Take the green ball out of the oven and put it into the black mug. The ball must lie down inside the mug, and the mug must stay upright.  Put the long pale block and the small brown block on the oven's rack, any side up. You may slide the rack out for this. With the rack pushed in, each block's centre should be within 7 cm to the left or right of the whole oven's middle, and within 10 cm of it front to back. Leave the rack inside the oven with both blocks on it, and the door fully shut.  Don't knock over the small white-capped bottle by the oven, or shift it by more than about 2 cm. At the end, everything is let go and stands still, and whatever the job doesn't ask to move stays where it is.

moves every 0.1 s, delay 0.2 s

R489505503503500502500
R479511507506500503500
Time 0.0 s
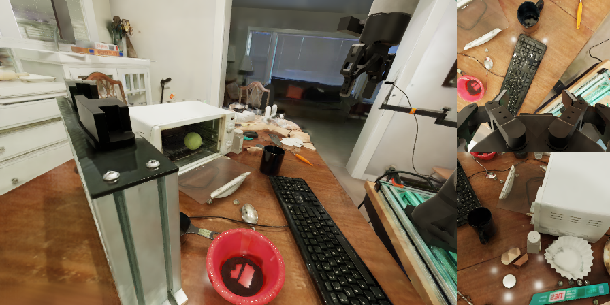C526 R579513366498600499590502544085

R456523513513500506500
R437534519519499509500
R420543523524499512500
R408549526527499514500
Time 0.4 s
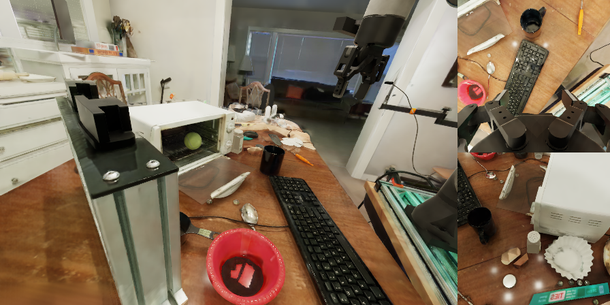C526 R574514368495600505590502544085

R402553527529499515500
R399554527530499515500
R398555527530500515500
R398556527530500515500
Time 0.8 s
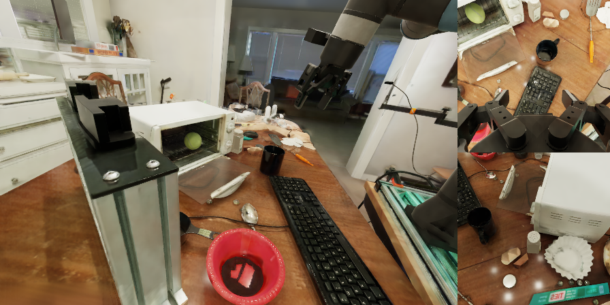C526 R553525376485595526589502546085

R398556527530500515500
R398556527531499516500
R398556527531499516500
R398555527531499516500
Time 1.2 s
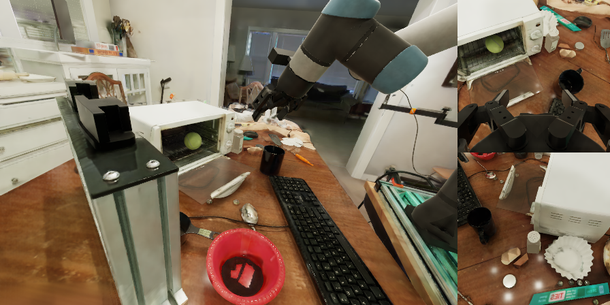C526 R528537383473583549589501546085

R402554526530499515500
R405553525529500514500
R422545520524500512500
R438538515520500509500
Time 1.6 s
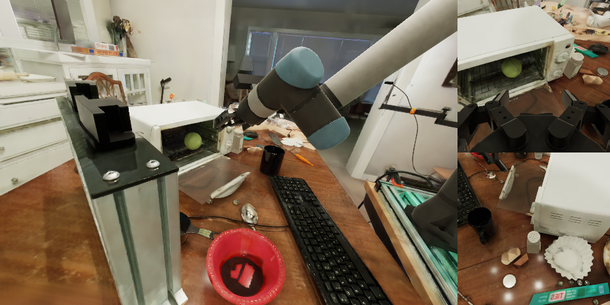C526 R503549391463563568588501547085

R460527509513500506500
R476518505508500503500
R488512502504500502500
R494508500
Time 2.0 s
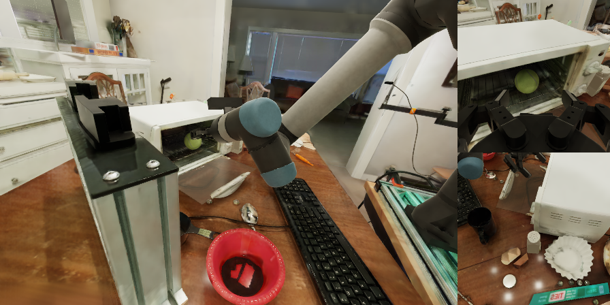C526 R486558395458547578588500547085

R498505499
R499504499
R500503499
R500502499
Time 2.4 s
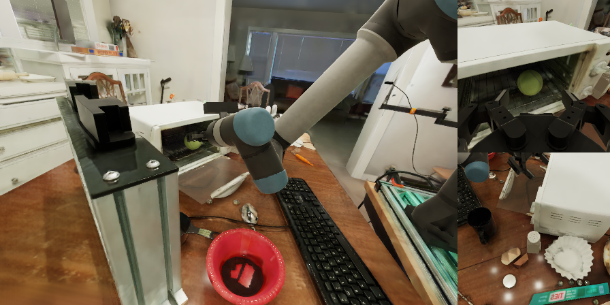C526 R484559396457544579588501547085

hold
hold
hold
hold
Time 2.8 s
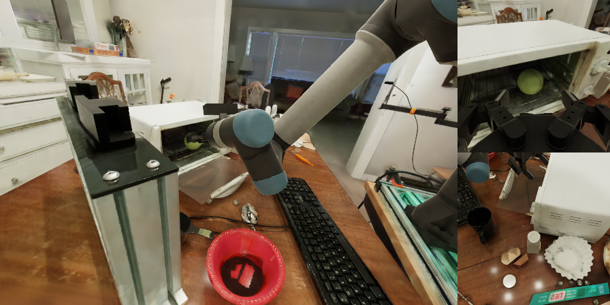C526 R484560396457544579588500548085

R494505506500498499500
R487510512500497499500
R478517524500496500500
R471524536500496500500
R471524539
R473523540
R478520536
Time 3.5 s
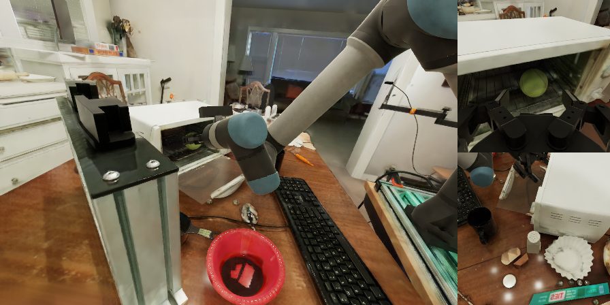C526 R479564400455545577586500550085

R482517532
R488512523500500500460
R493508516500501500460
R496504510500501500460
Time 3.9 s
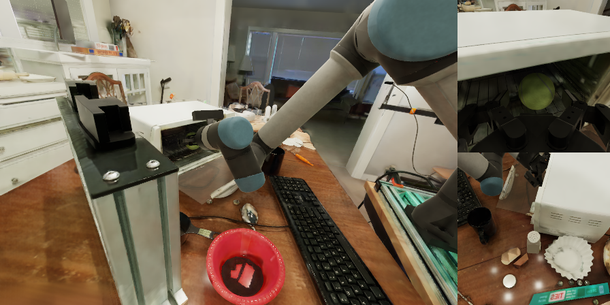C526 R473569408454544577586500551085

R499503507
R500501505500500500460
R500501504500500500460
R501501503500500500460
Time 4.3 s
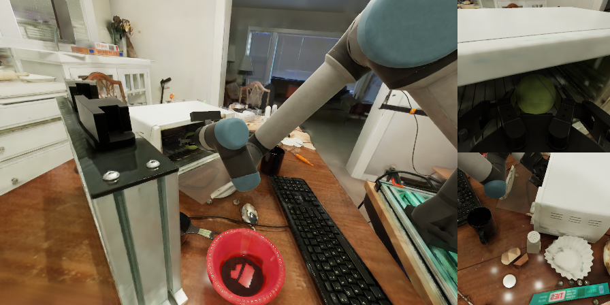C526 R472570410454544577586500551061

R500501502500500500460
hold
hold
hold
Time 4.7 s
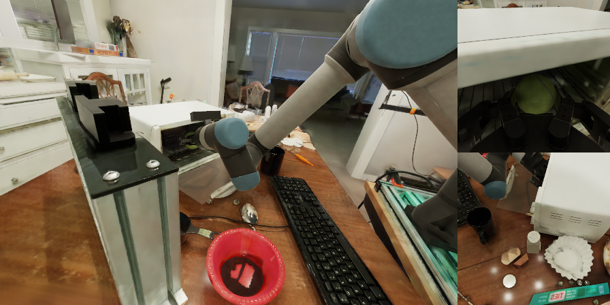C526 R472570411454544577586500551061

hold
R505494493
R509487486
R520478470
R529469455
R544471449498499499490
R556475447496498498490
R571484455492497495490
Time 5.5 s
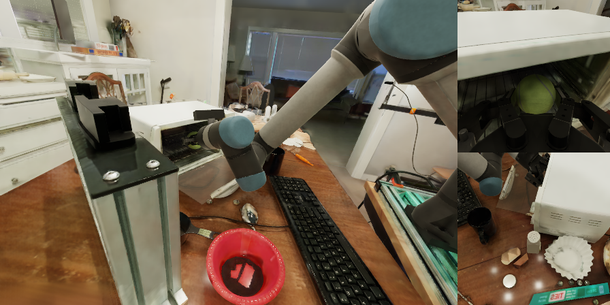C526 R476567406455545577586499551061

R582492464489496493490
R593493479484495489490
R601492491481493486490
R605486503477492484490
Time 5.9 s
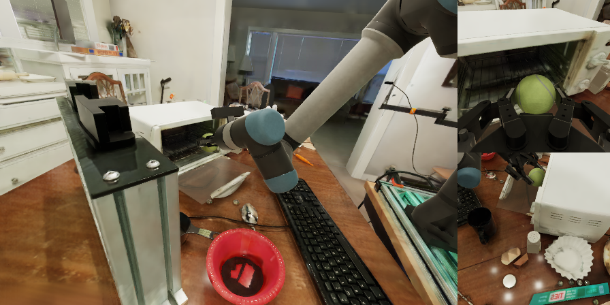C526 R492564396455551573585498553061

R607482511475491482490
R608477517474491481490
R607474521473491481490
R603473521473491482490
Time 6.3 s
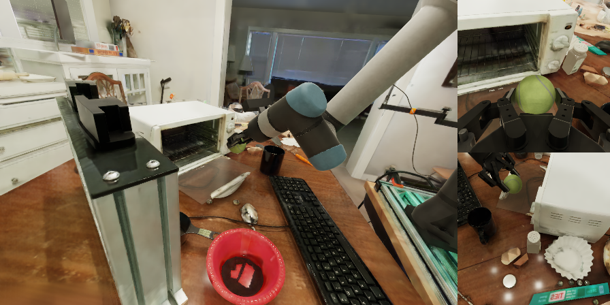C526 R516562396460569560581497558061

R598473521474491482490
R581477517478493486490
R565481513483494489490
R543486507489496493490
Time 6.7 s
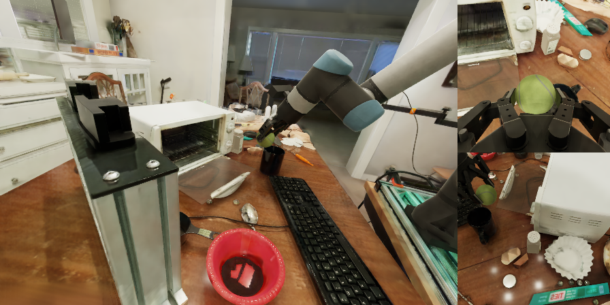C526 R540556402469586540576497565061

R526490504493498496490
R514493501497499498490
R506494500
R502495500
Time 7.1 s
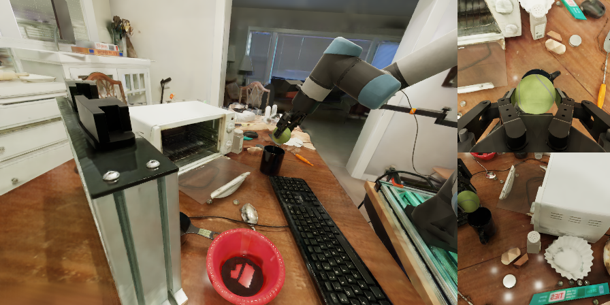C526 R553554405475592528574500568061

R501495500
R500496500
R500497500
R499498500
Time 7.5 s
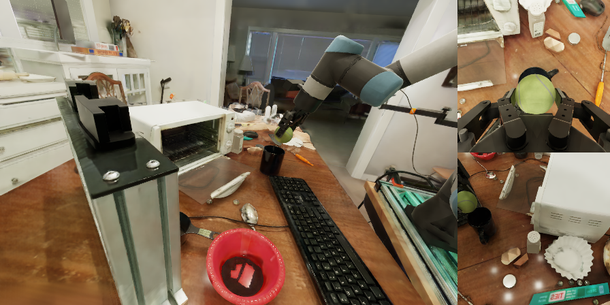C526 R554553405475593527574500568061

hold
hold
hold
hold
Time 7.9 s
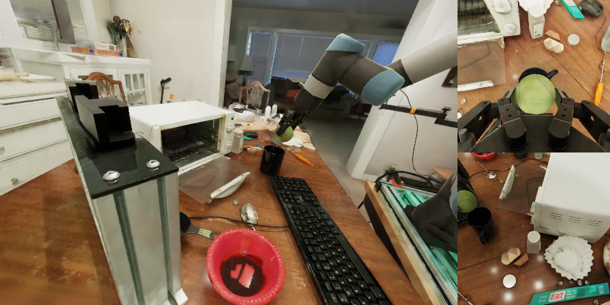C526 R554552405475593528574500568061

R495508504
R491514508
R488525511
R487534513
R490537510
R493537507
R496533503
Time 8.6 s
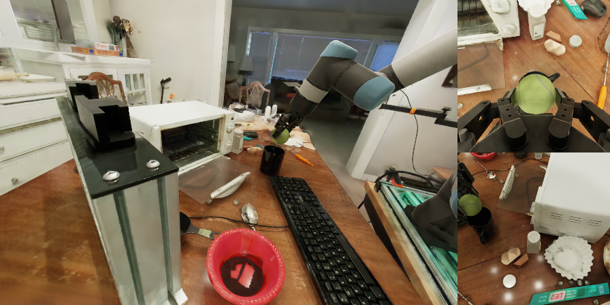C526 R552557407475593528574500568061

R499530500
R500523499499500499517
R501516498499500499517
R501511498499500499517
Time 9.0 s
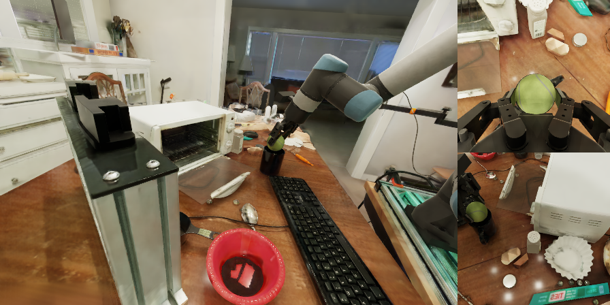C526 R550564409474592528574500568061

R501507498499500499517
R501506498499500500517
R501505498499499500506
R501504498
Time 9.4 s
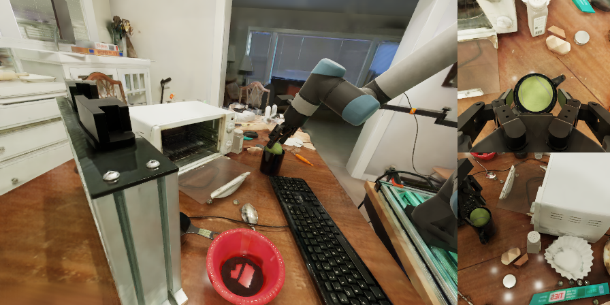C526 R550566409475593528574500568075

R501503499
hold
hold
hold
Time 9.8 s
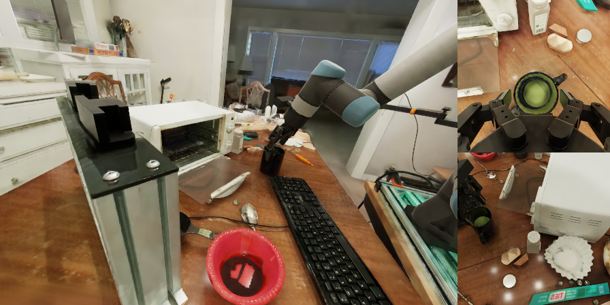C526 R550567409474593527573500568078

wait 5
R500487500
R500475500
R500464507502494501500
R500457515504488503500
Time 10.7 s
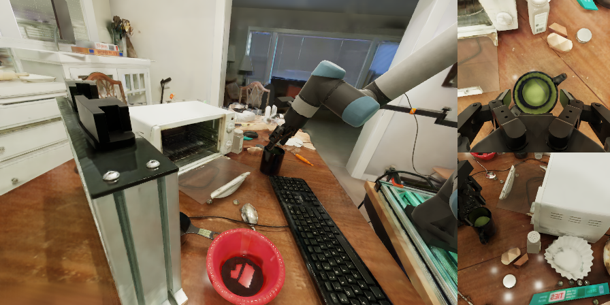C526 R550567409474593527573500568078

R500459531508475507492
R501463544511464511492
R501471556514453514485
R502477565516446516485
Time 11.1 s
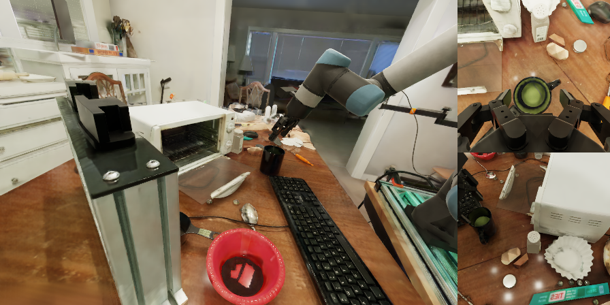C526 R550559412470592526566500575078

R502495570517441517487
R503512573518439518491
R504535570517442518494
R504554567516445517500
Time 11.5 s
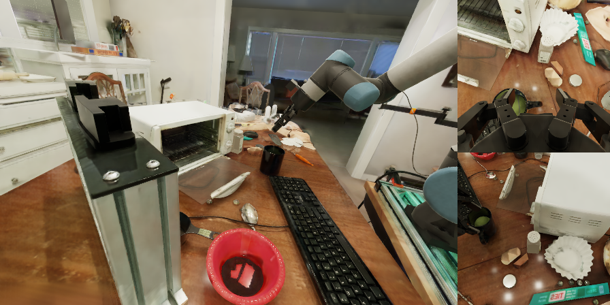C526 R551554426450584519529497596065

R504557554513456514500
R503554542510466512500
R502539527507478508500
R501525516504487505500
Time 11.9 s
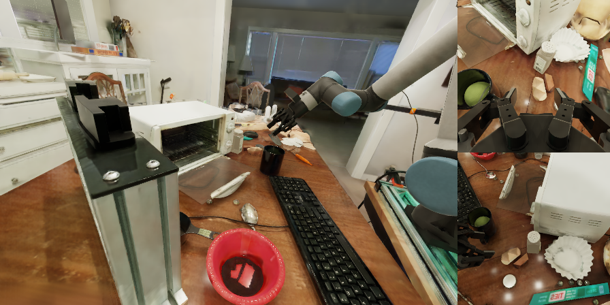C526 R551564441434575502486485598061

R501514508502493503500
R500507504501497501500
R500504502
R500502501
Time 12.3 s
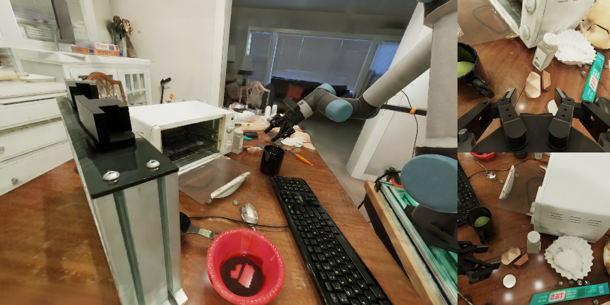C526 R552571446430572495473480594061

hold
hold
hold
hold
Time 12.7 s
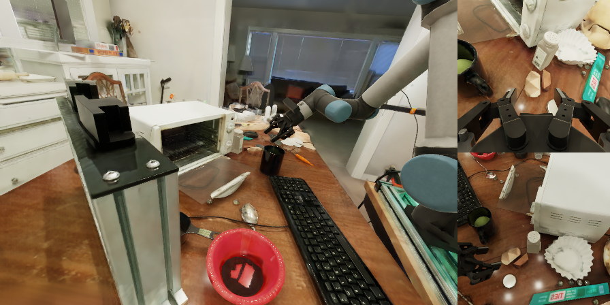C526 R552572447430572495472479594061

R495508499
R490515499501499501500
R483526498502498501500
R477534497503497501500
R475536497503497501500
R475535497503498501500
R478531497
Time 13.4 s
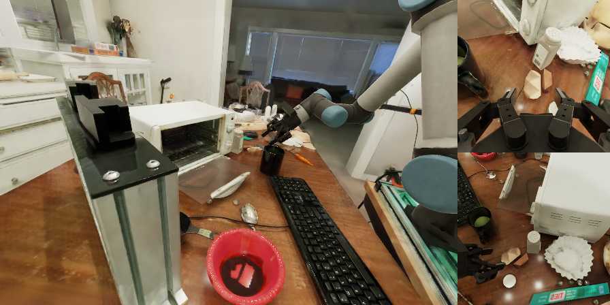C526 R549577447430571495471478593061

R481527497
R486519497500499500460
R490512498500499500460
R494507498500499500460
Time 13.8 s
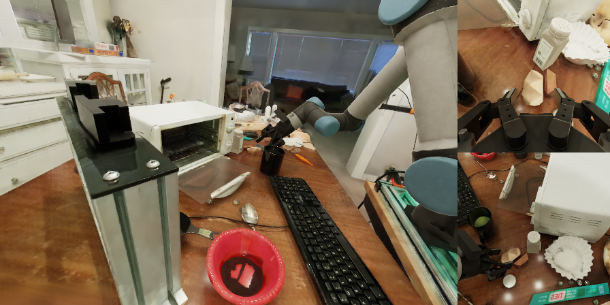C526 R544585447430571496470476593061

R496504498
R497502498500500500460
R498501498500500500463
R498501498500500500466
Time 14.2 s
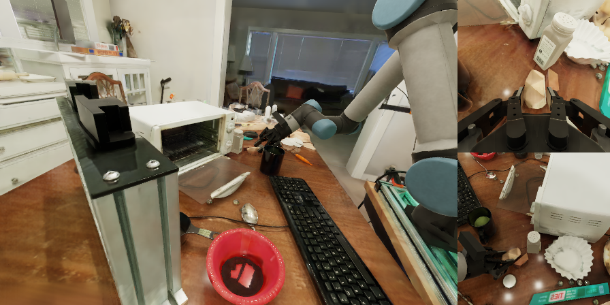C526 R542587447430571495470476592036

R499501498500500500466
R499501498500500500466
hold
hold
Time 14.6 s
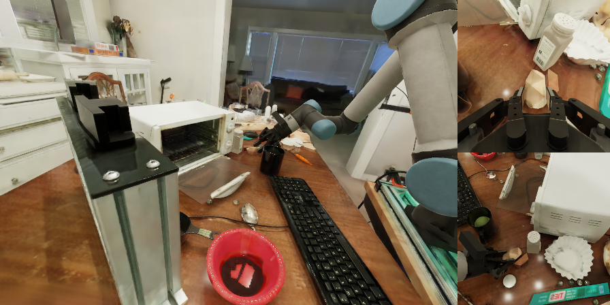C526 R542587446429571496470476592034

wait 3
R502489497
R504477495
R506457490
R508439486500502499490
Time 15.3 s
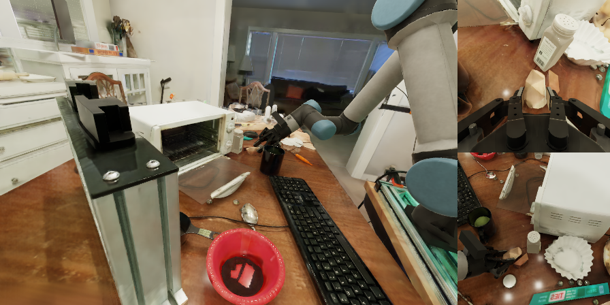C526 R542587446429571496470476592034

R502426470500510499490
R497419456500518499490
R487418440500527499490
R480419429500534499490
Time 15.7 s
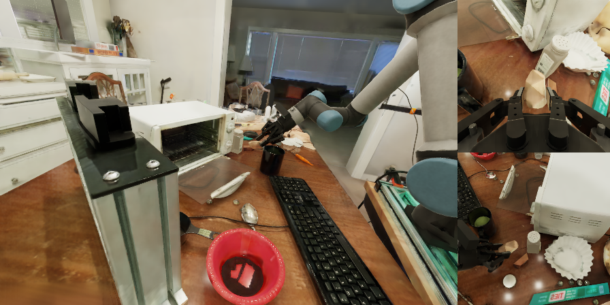C526 R543576442430571497472477593034

R465429424501540500490
R453439422501545502490
R435459427501548505490
R422475432502550508490
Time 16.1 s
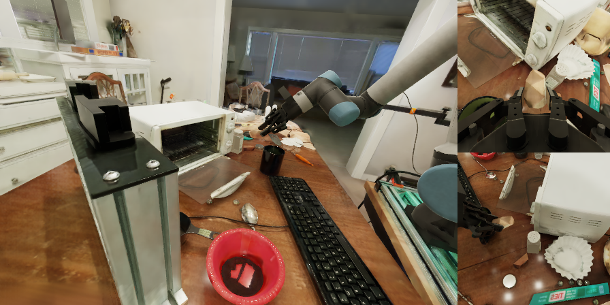C526 R539560428433573511492478597034

R410493441502549510490
R403506448503548512490
R400517455503545513490
R399523460503543513490
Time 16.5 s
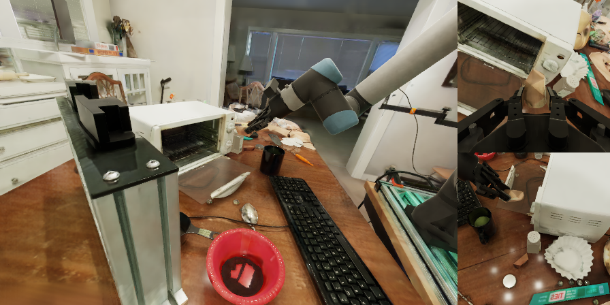C526 R520553410443572540535478591034

R409527476503536511490
R419528491502529509490
R435528510502520506490
R448527525501512504490
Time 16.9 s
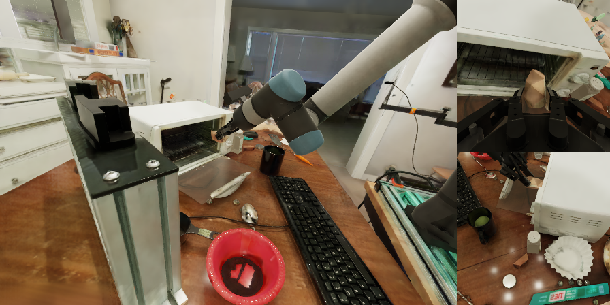C526 R497558401455566560567481572034

R462524530501507502490
R472521530500503501490
R480518527
R485516524
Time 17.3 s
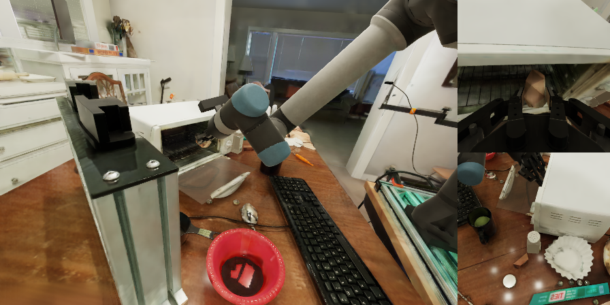C526 R484565404460564566576483563034

R490512518500500500520
R494507513500500500520
R496503509500500501520
R498500507500500501520
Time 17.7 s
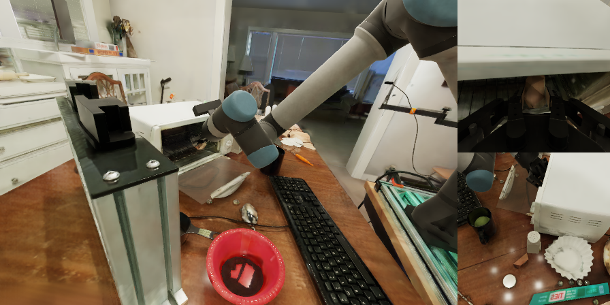C526 R480570409461564566576483562034

R499499506500500501520
R499498505500501500506
R499498504
R499498503
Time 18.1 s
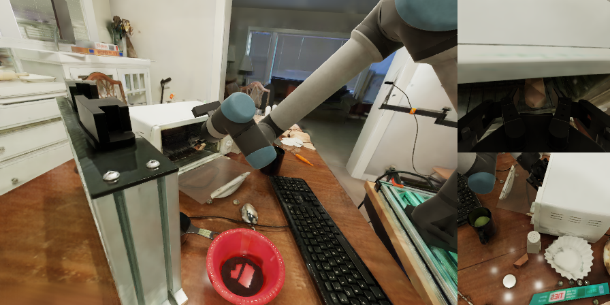C526 R479571410460564566576483562054

R500499502
hold
hold
hold
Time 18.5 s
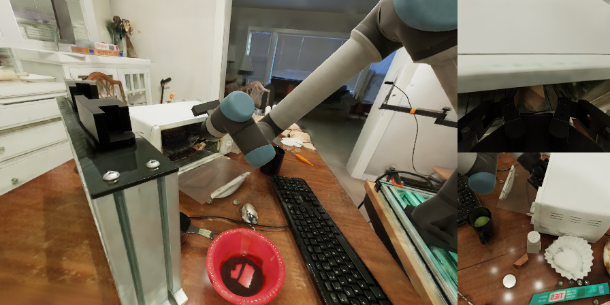C526 R479570411461564566577483562054

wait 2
R505493491
R509486484
R518477469
R525469456
R534470458500496501500
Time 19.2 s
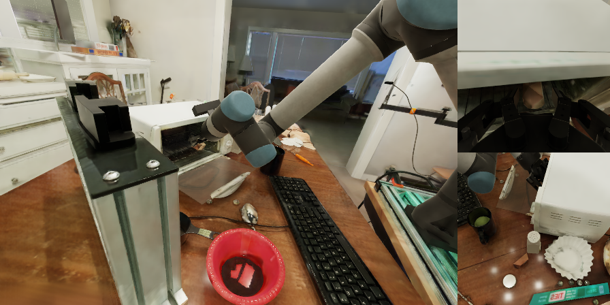C526 R480570410461564566577483561054

R541473463499493501500
R555482484498485501495
R566491502497478501495
R577499523496471500491
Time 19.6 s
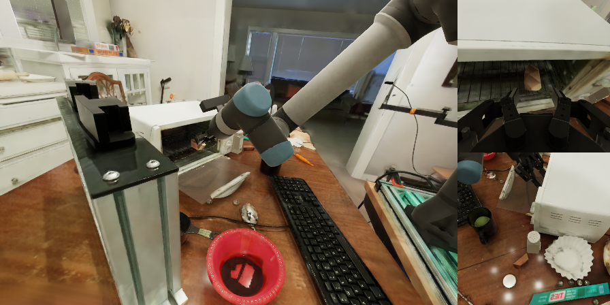C526 R487564401460564565576483563054

R584504539495466500491
R583507553494462500492
R581509563494460501494
R575510572494459501500
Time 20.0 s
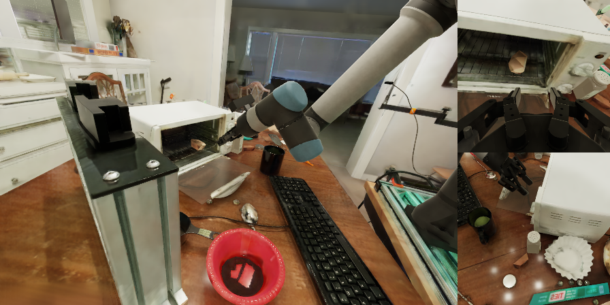C526 R505564406448567553560486578048

R570510578494459502500
R565511584494459502500
R561511589494459503500
R556510589494461503500
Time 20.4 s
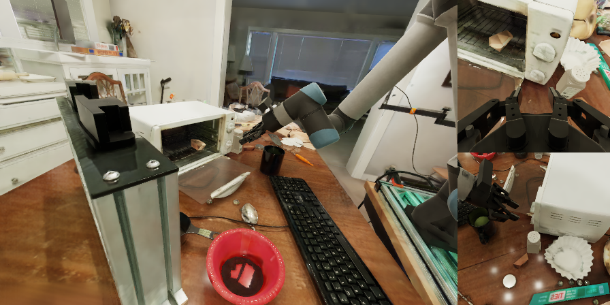C526 R521568420436571531535490593043

R552510588494463503500
R542508574495469503500
R534506560496475502500
R523503539497483502500
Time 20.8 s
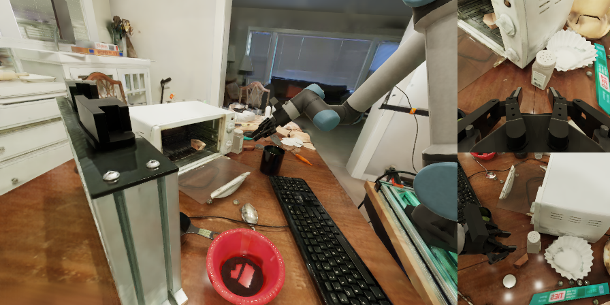C526 R536572444430572501498496600043

R514501524498490501500
R507500512499495501500
R503500506
R501500503
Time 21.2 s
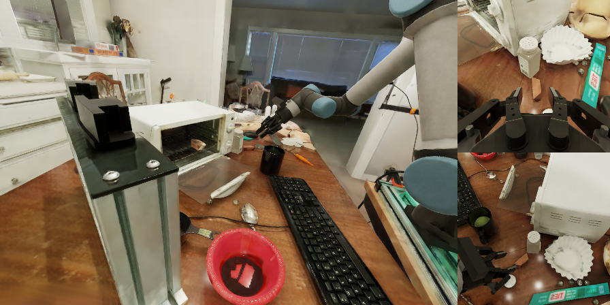C526 R543573455430570488482499598043

hold
hold
hold
hold
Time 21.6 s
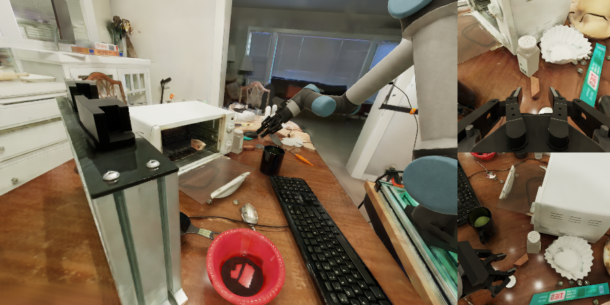C526 R543573456430570486480499598043

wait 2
R495508499
R490516498
R483527497
R477535495
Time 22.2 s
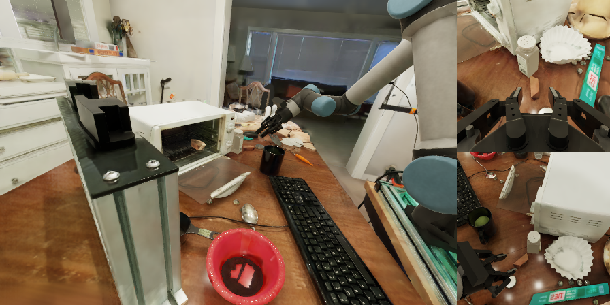C526 R543574456430570487480499598043

R475536495
R476535495
R478531495
R481527495
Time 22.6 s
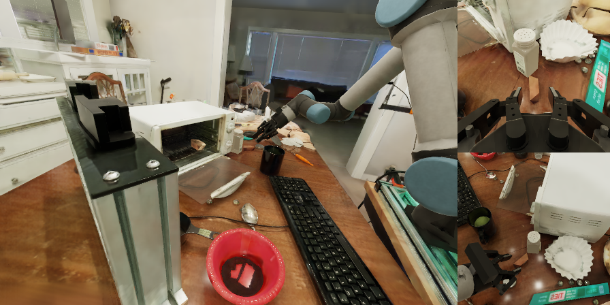C526 R540580456430570487481499598043

R486519496500499500460
R490513497500499500460
R494507497500499500460
R496504498
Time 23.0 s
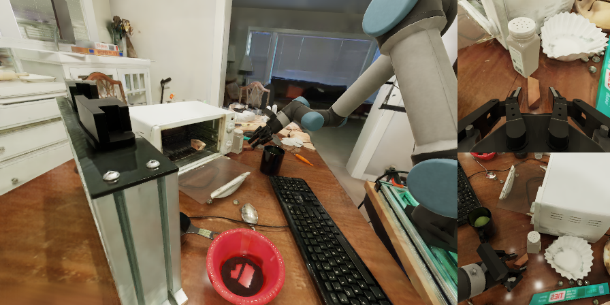C526 R535587455430570487481499598043

R497502498500500500465
R497501498500500500480
R498501498500500500481
R499501498500500499481
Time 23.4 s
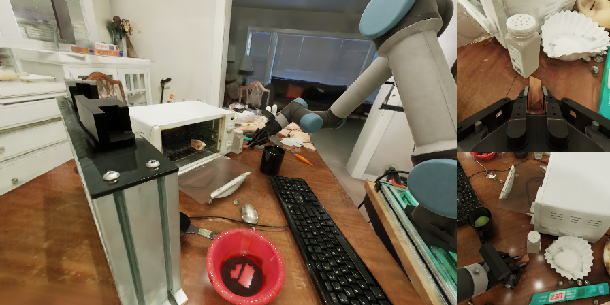C526 R534588455430570486480499598019

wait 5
R506490497
R511479495
R519465490
R526452487
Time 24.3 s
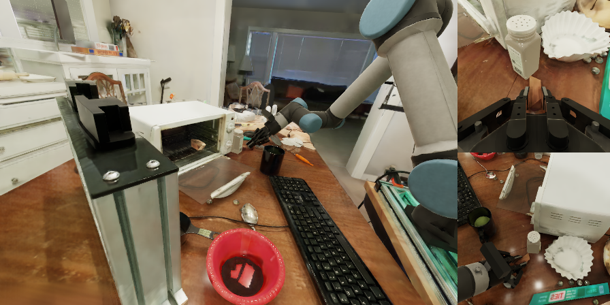C526 R533588454430570486480499598019

R520451475500506499490
R511454464501512498490
R494462444501521497490
R478469427501529496490
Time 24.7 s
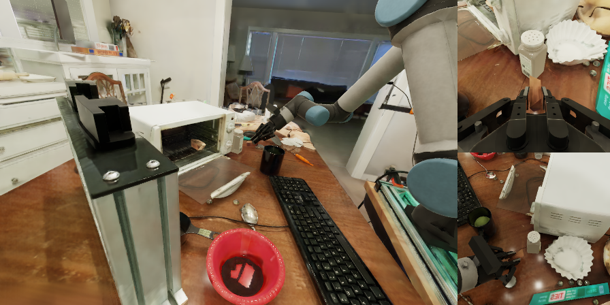C526 R537579451430570487481500598019

R464474414502535495490
R455477406502539496490
R445478405503542498490
R438478407503543500490
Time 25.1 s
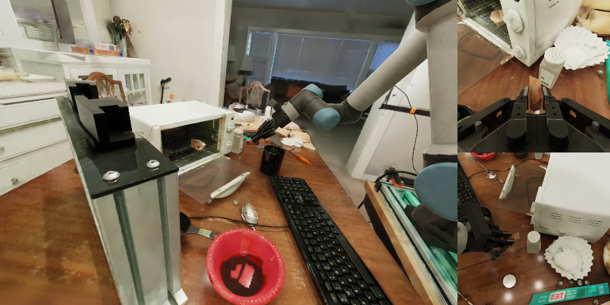C526 R533573435433574501502500600019

R429478413505544504490
R421477419506543507490
R413479427507543510490
R407480433508542513490
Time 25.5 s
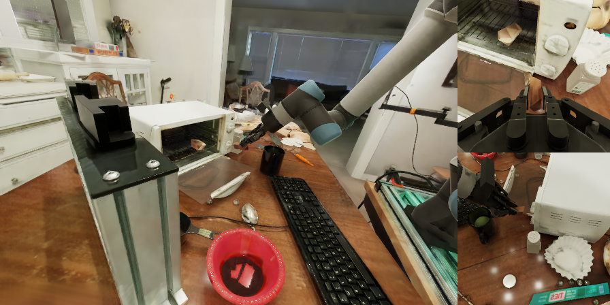C526 R518569413440575526536497593019

R404482440509540514490
R403484444509539515490
R412491462508532513490
R422497478507526511490
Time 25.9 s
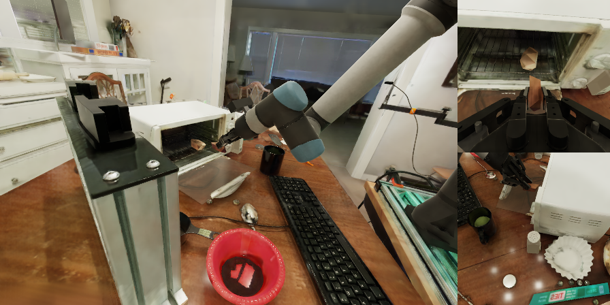C526 R497565397447568551566496575019

R437506501505517507490
R449512519503511504490
R463515527502506502490
R472516529501503501490
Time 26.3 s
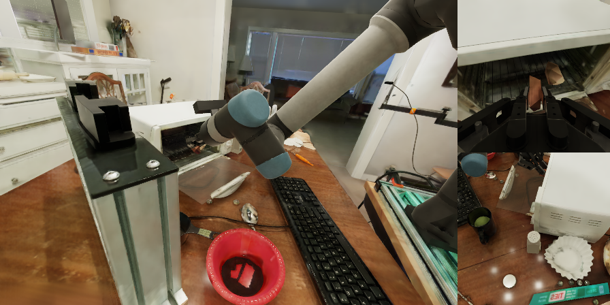C526 R477564391455560566582499557019

R480516526
R485516524
R491512518500500500516
R495508513500500500516
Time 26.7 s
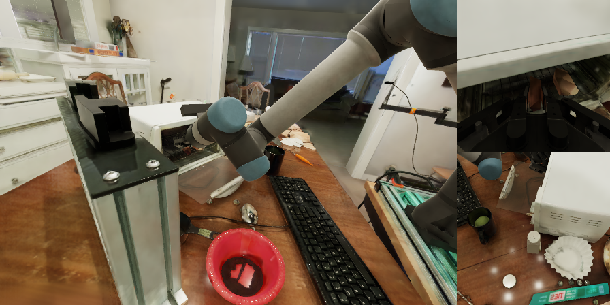C526 R469568396456559568584499554019

R498504509500500500516
R499502507500500500516
R500500506500501500516
R500499505
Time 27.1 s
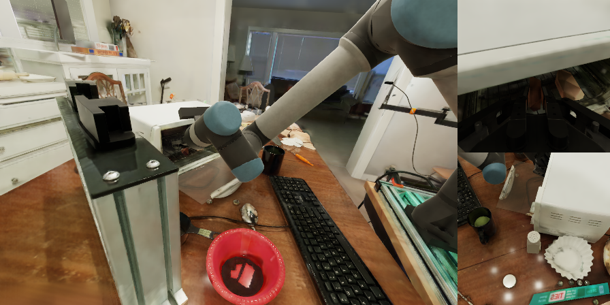C526 R467571399456559568584499555026

R500499504
R501499503
hold
hold
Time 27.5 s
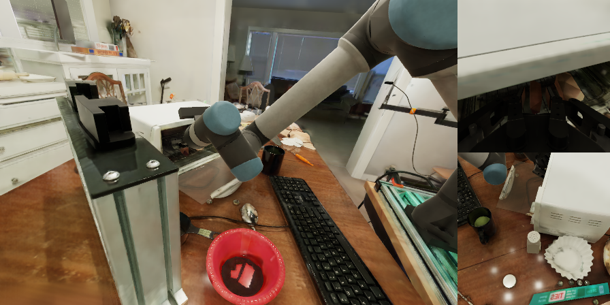C526 R467571400456559568584499554035

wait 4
R505493490
R511486481
R522477466
R531470452
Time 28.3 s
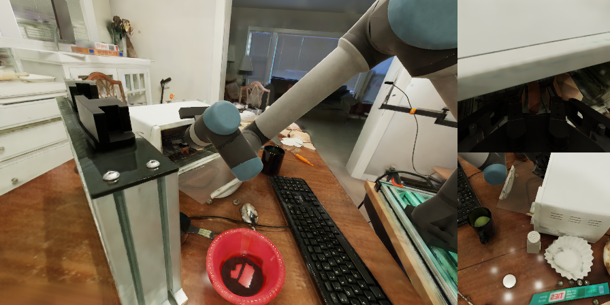C526 R468571400457559568584499554035

R546467455499498499493
R558466461498496499493
R574474476496494498484
R586481488495493497484
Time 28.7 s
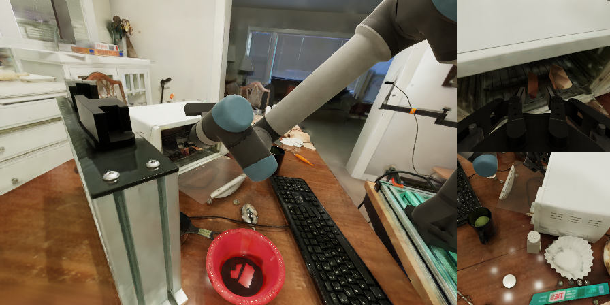C526 R475565392457559568584499554035

R597497492495492497481
R605511494495492497485
R609524491495492497484
R610533489495492497489
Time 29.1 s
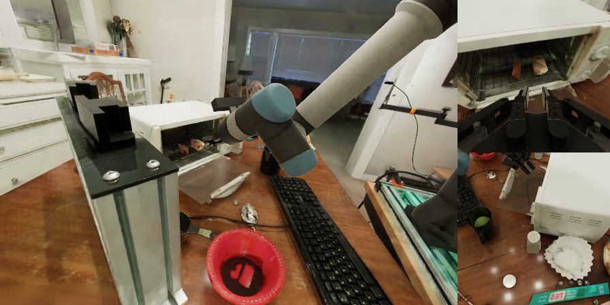C526 R494561387456563564581499558021

R605538487495493497486
R599540487495493497489
R578543490496494498492
R559547493497495499494
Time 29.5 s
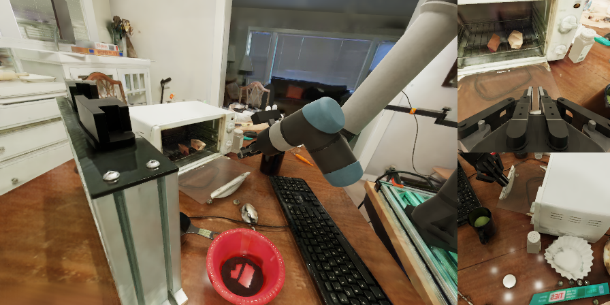C526 R520569385454567558578499563009

R534549499499497499500
R515550503
R499540508
R489530512
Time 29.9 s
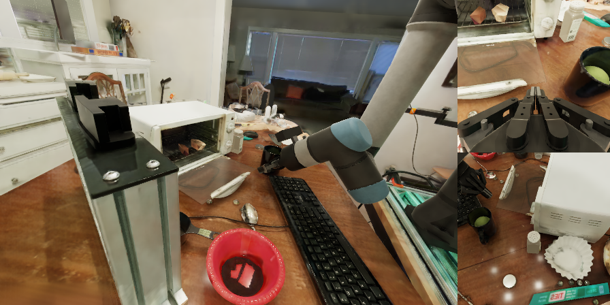C526 R536580384452569554575500566002

R483519515
R480510517
R484505513
R488503509
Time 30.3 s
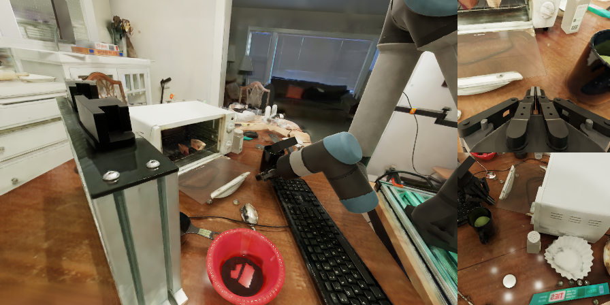C526 R534588386453569554575499566002

R493502505
R496501503
R498501501
hold
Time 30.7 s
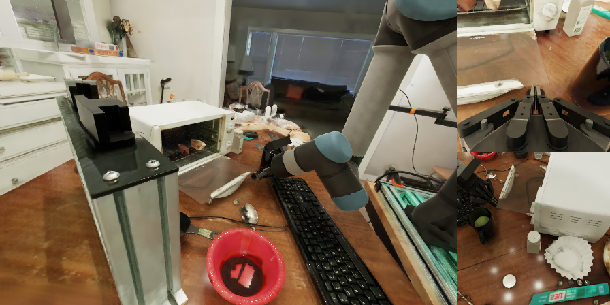C526 R531589389453569554575499566002

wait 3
R500492500
R500484501
R498473502
R497463503
R492452507
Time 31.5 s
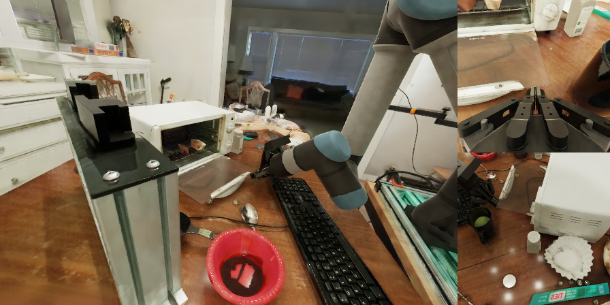C526 R531588389453570554575499567002

R487443510
R479436517
R473432522
R465432529
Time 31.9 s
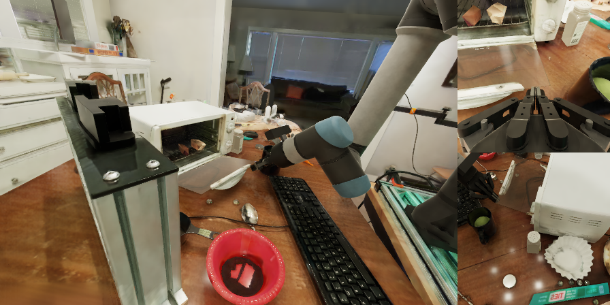C526 R529579390453570554575499567002

R459434533
R454441538
R450446541
R451456540
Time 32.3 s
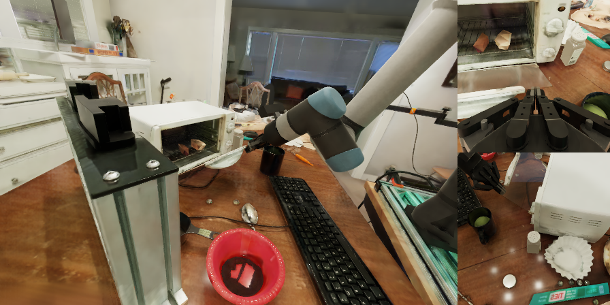C526 R522565396453570554575499567002

R453464538
R461473532
R467481527
R475488521
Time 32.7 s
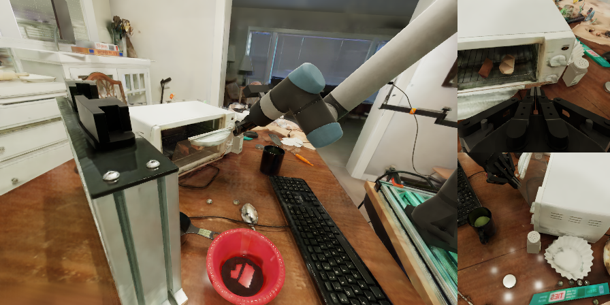C526 R510555405453570554575499567002

R480492517
R485494513
R488496510
R491497507
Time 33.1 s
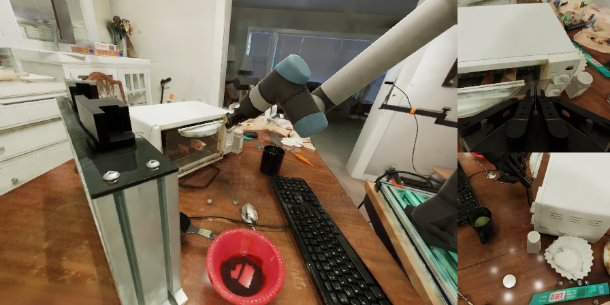C526 R504552411453570554575499567002

R494498505
R497498503
R498498502
R499498501
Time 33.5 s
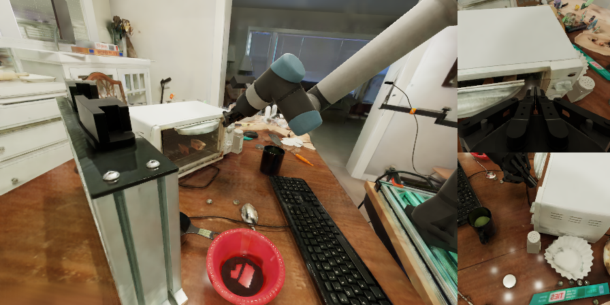C526 R501551413453570554575499567002

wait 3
R509497492
R519494485
R535484471500500500540
R549474460500500501540
R549471459500500501540
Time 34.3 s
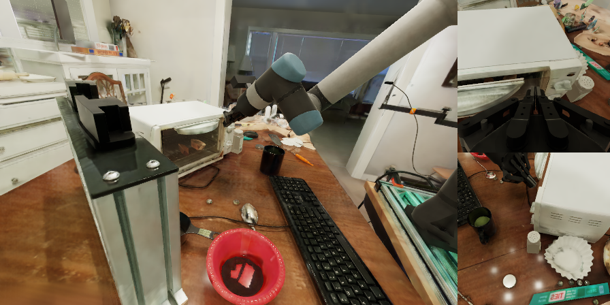C526 R503551412453570554575499567002

R545472461500500501540
R533479471500500500540
R521486480500500500540
R512492488500500500540
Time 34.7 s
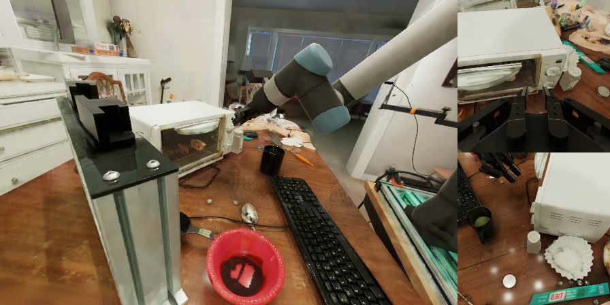C526 R513545404452569554575500566032

R507496492500500500540
R504498495500500500539
R502499496500499500528
R502499496500499500513
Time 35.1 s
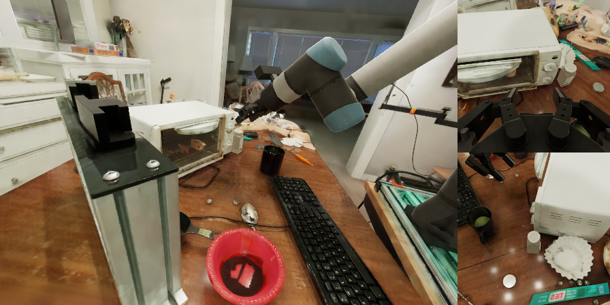C526 R517542401452569554575500566064

R501499497
hold
hold
hold
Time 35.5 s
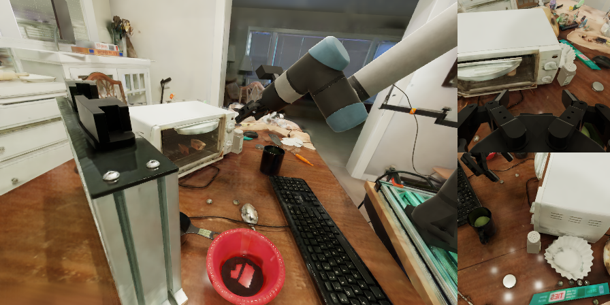C526 R518542400452569554575500567085

hold
hold
hold
hold
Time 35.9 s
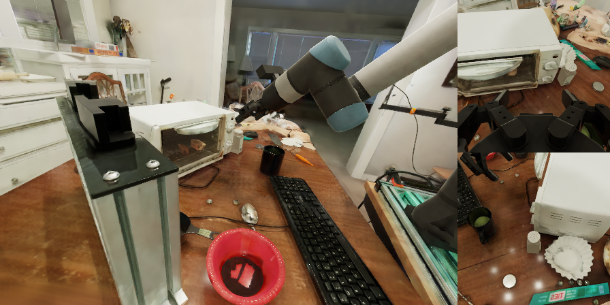C526 R518542399452569554574500567085

hold
hold
hold
hold
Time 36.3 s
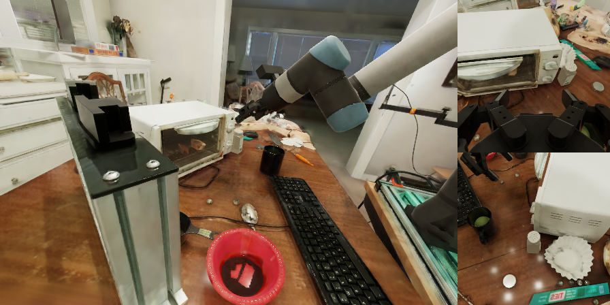C526 R518542399452569554574500567085

hold
hold
hold
hold
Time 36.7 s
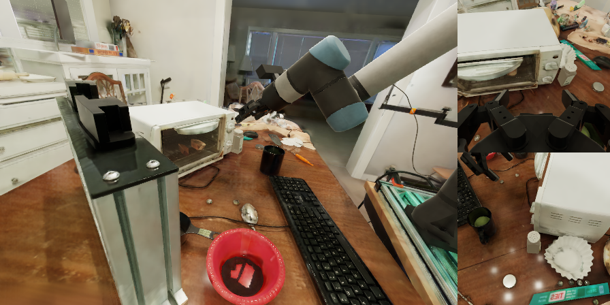C526 R518542400452569554574500567085

done
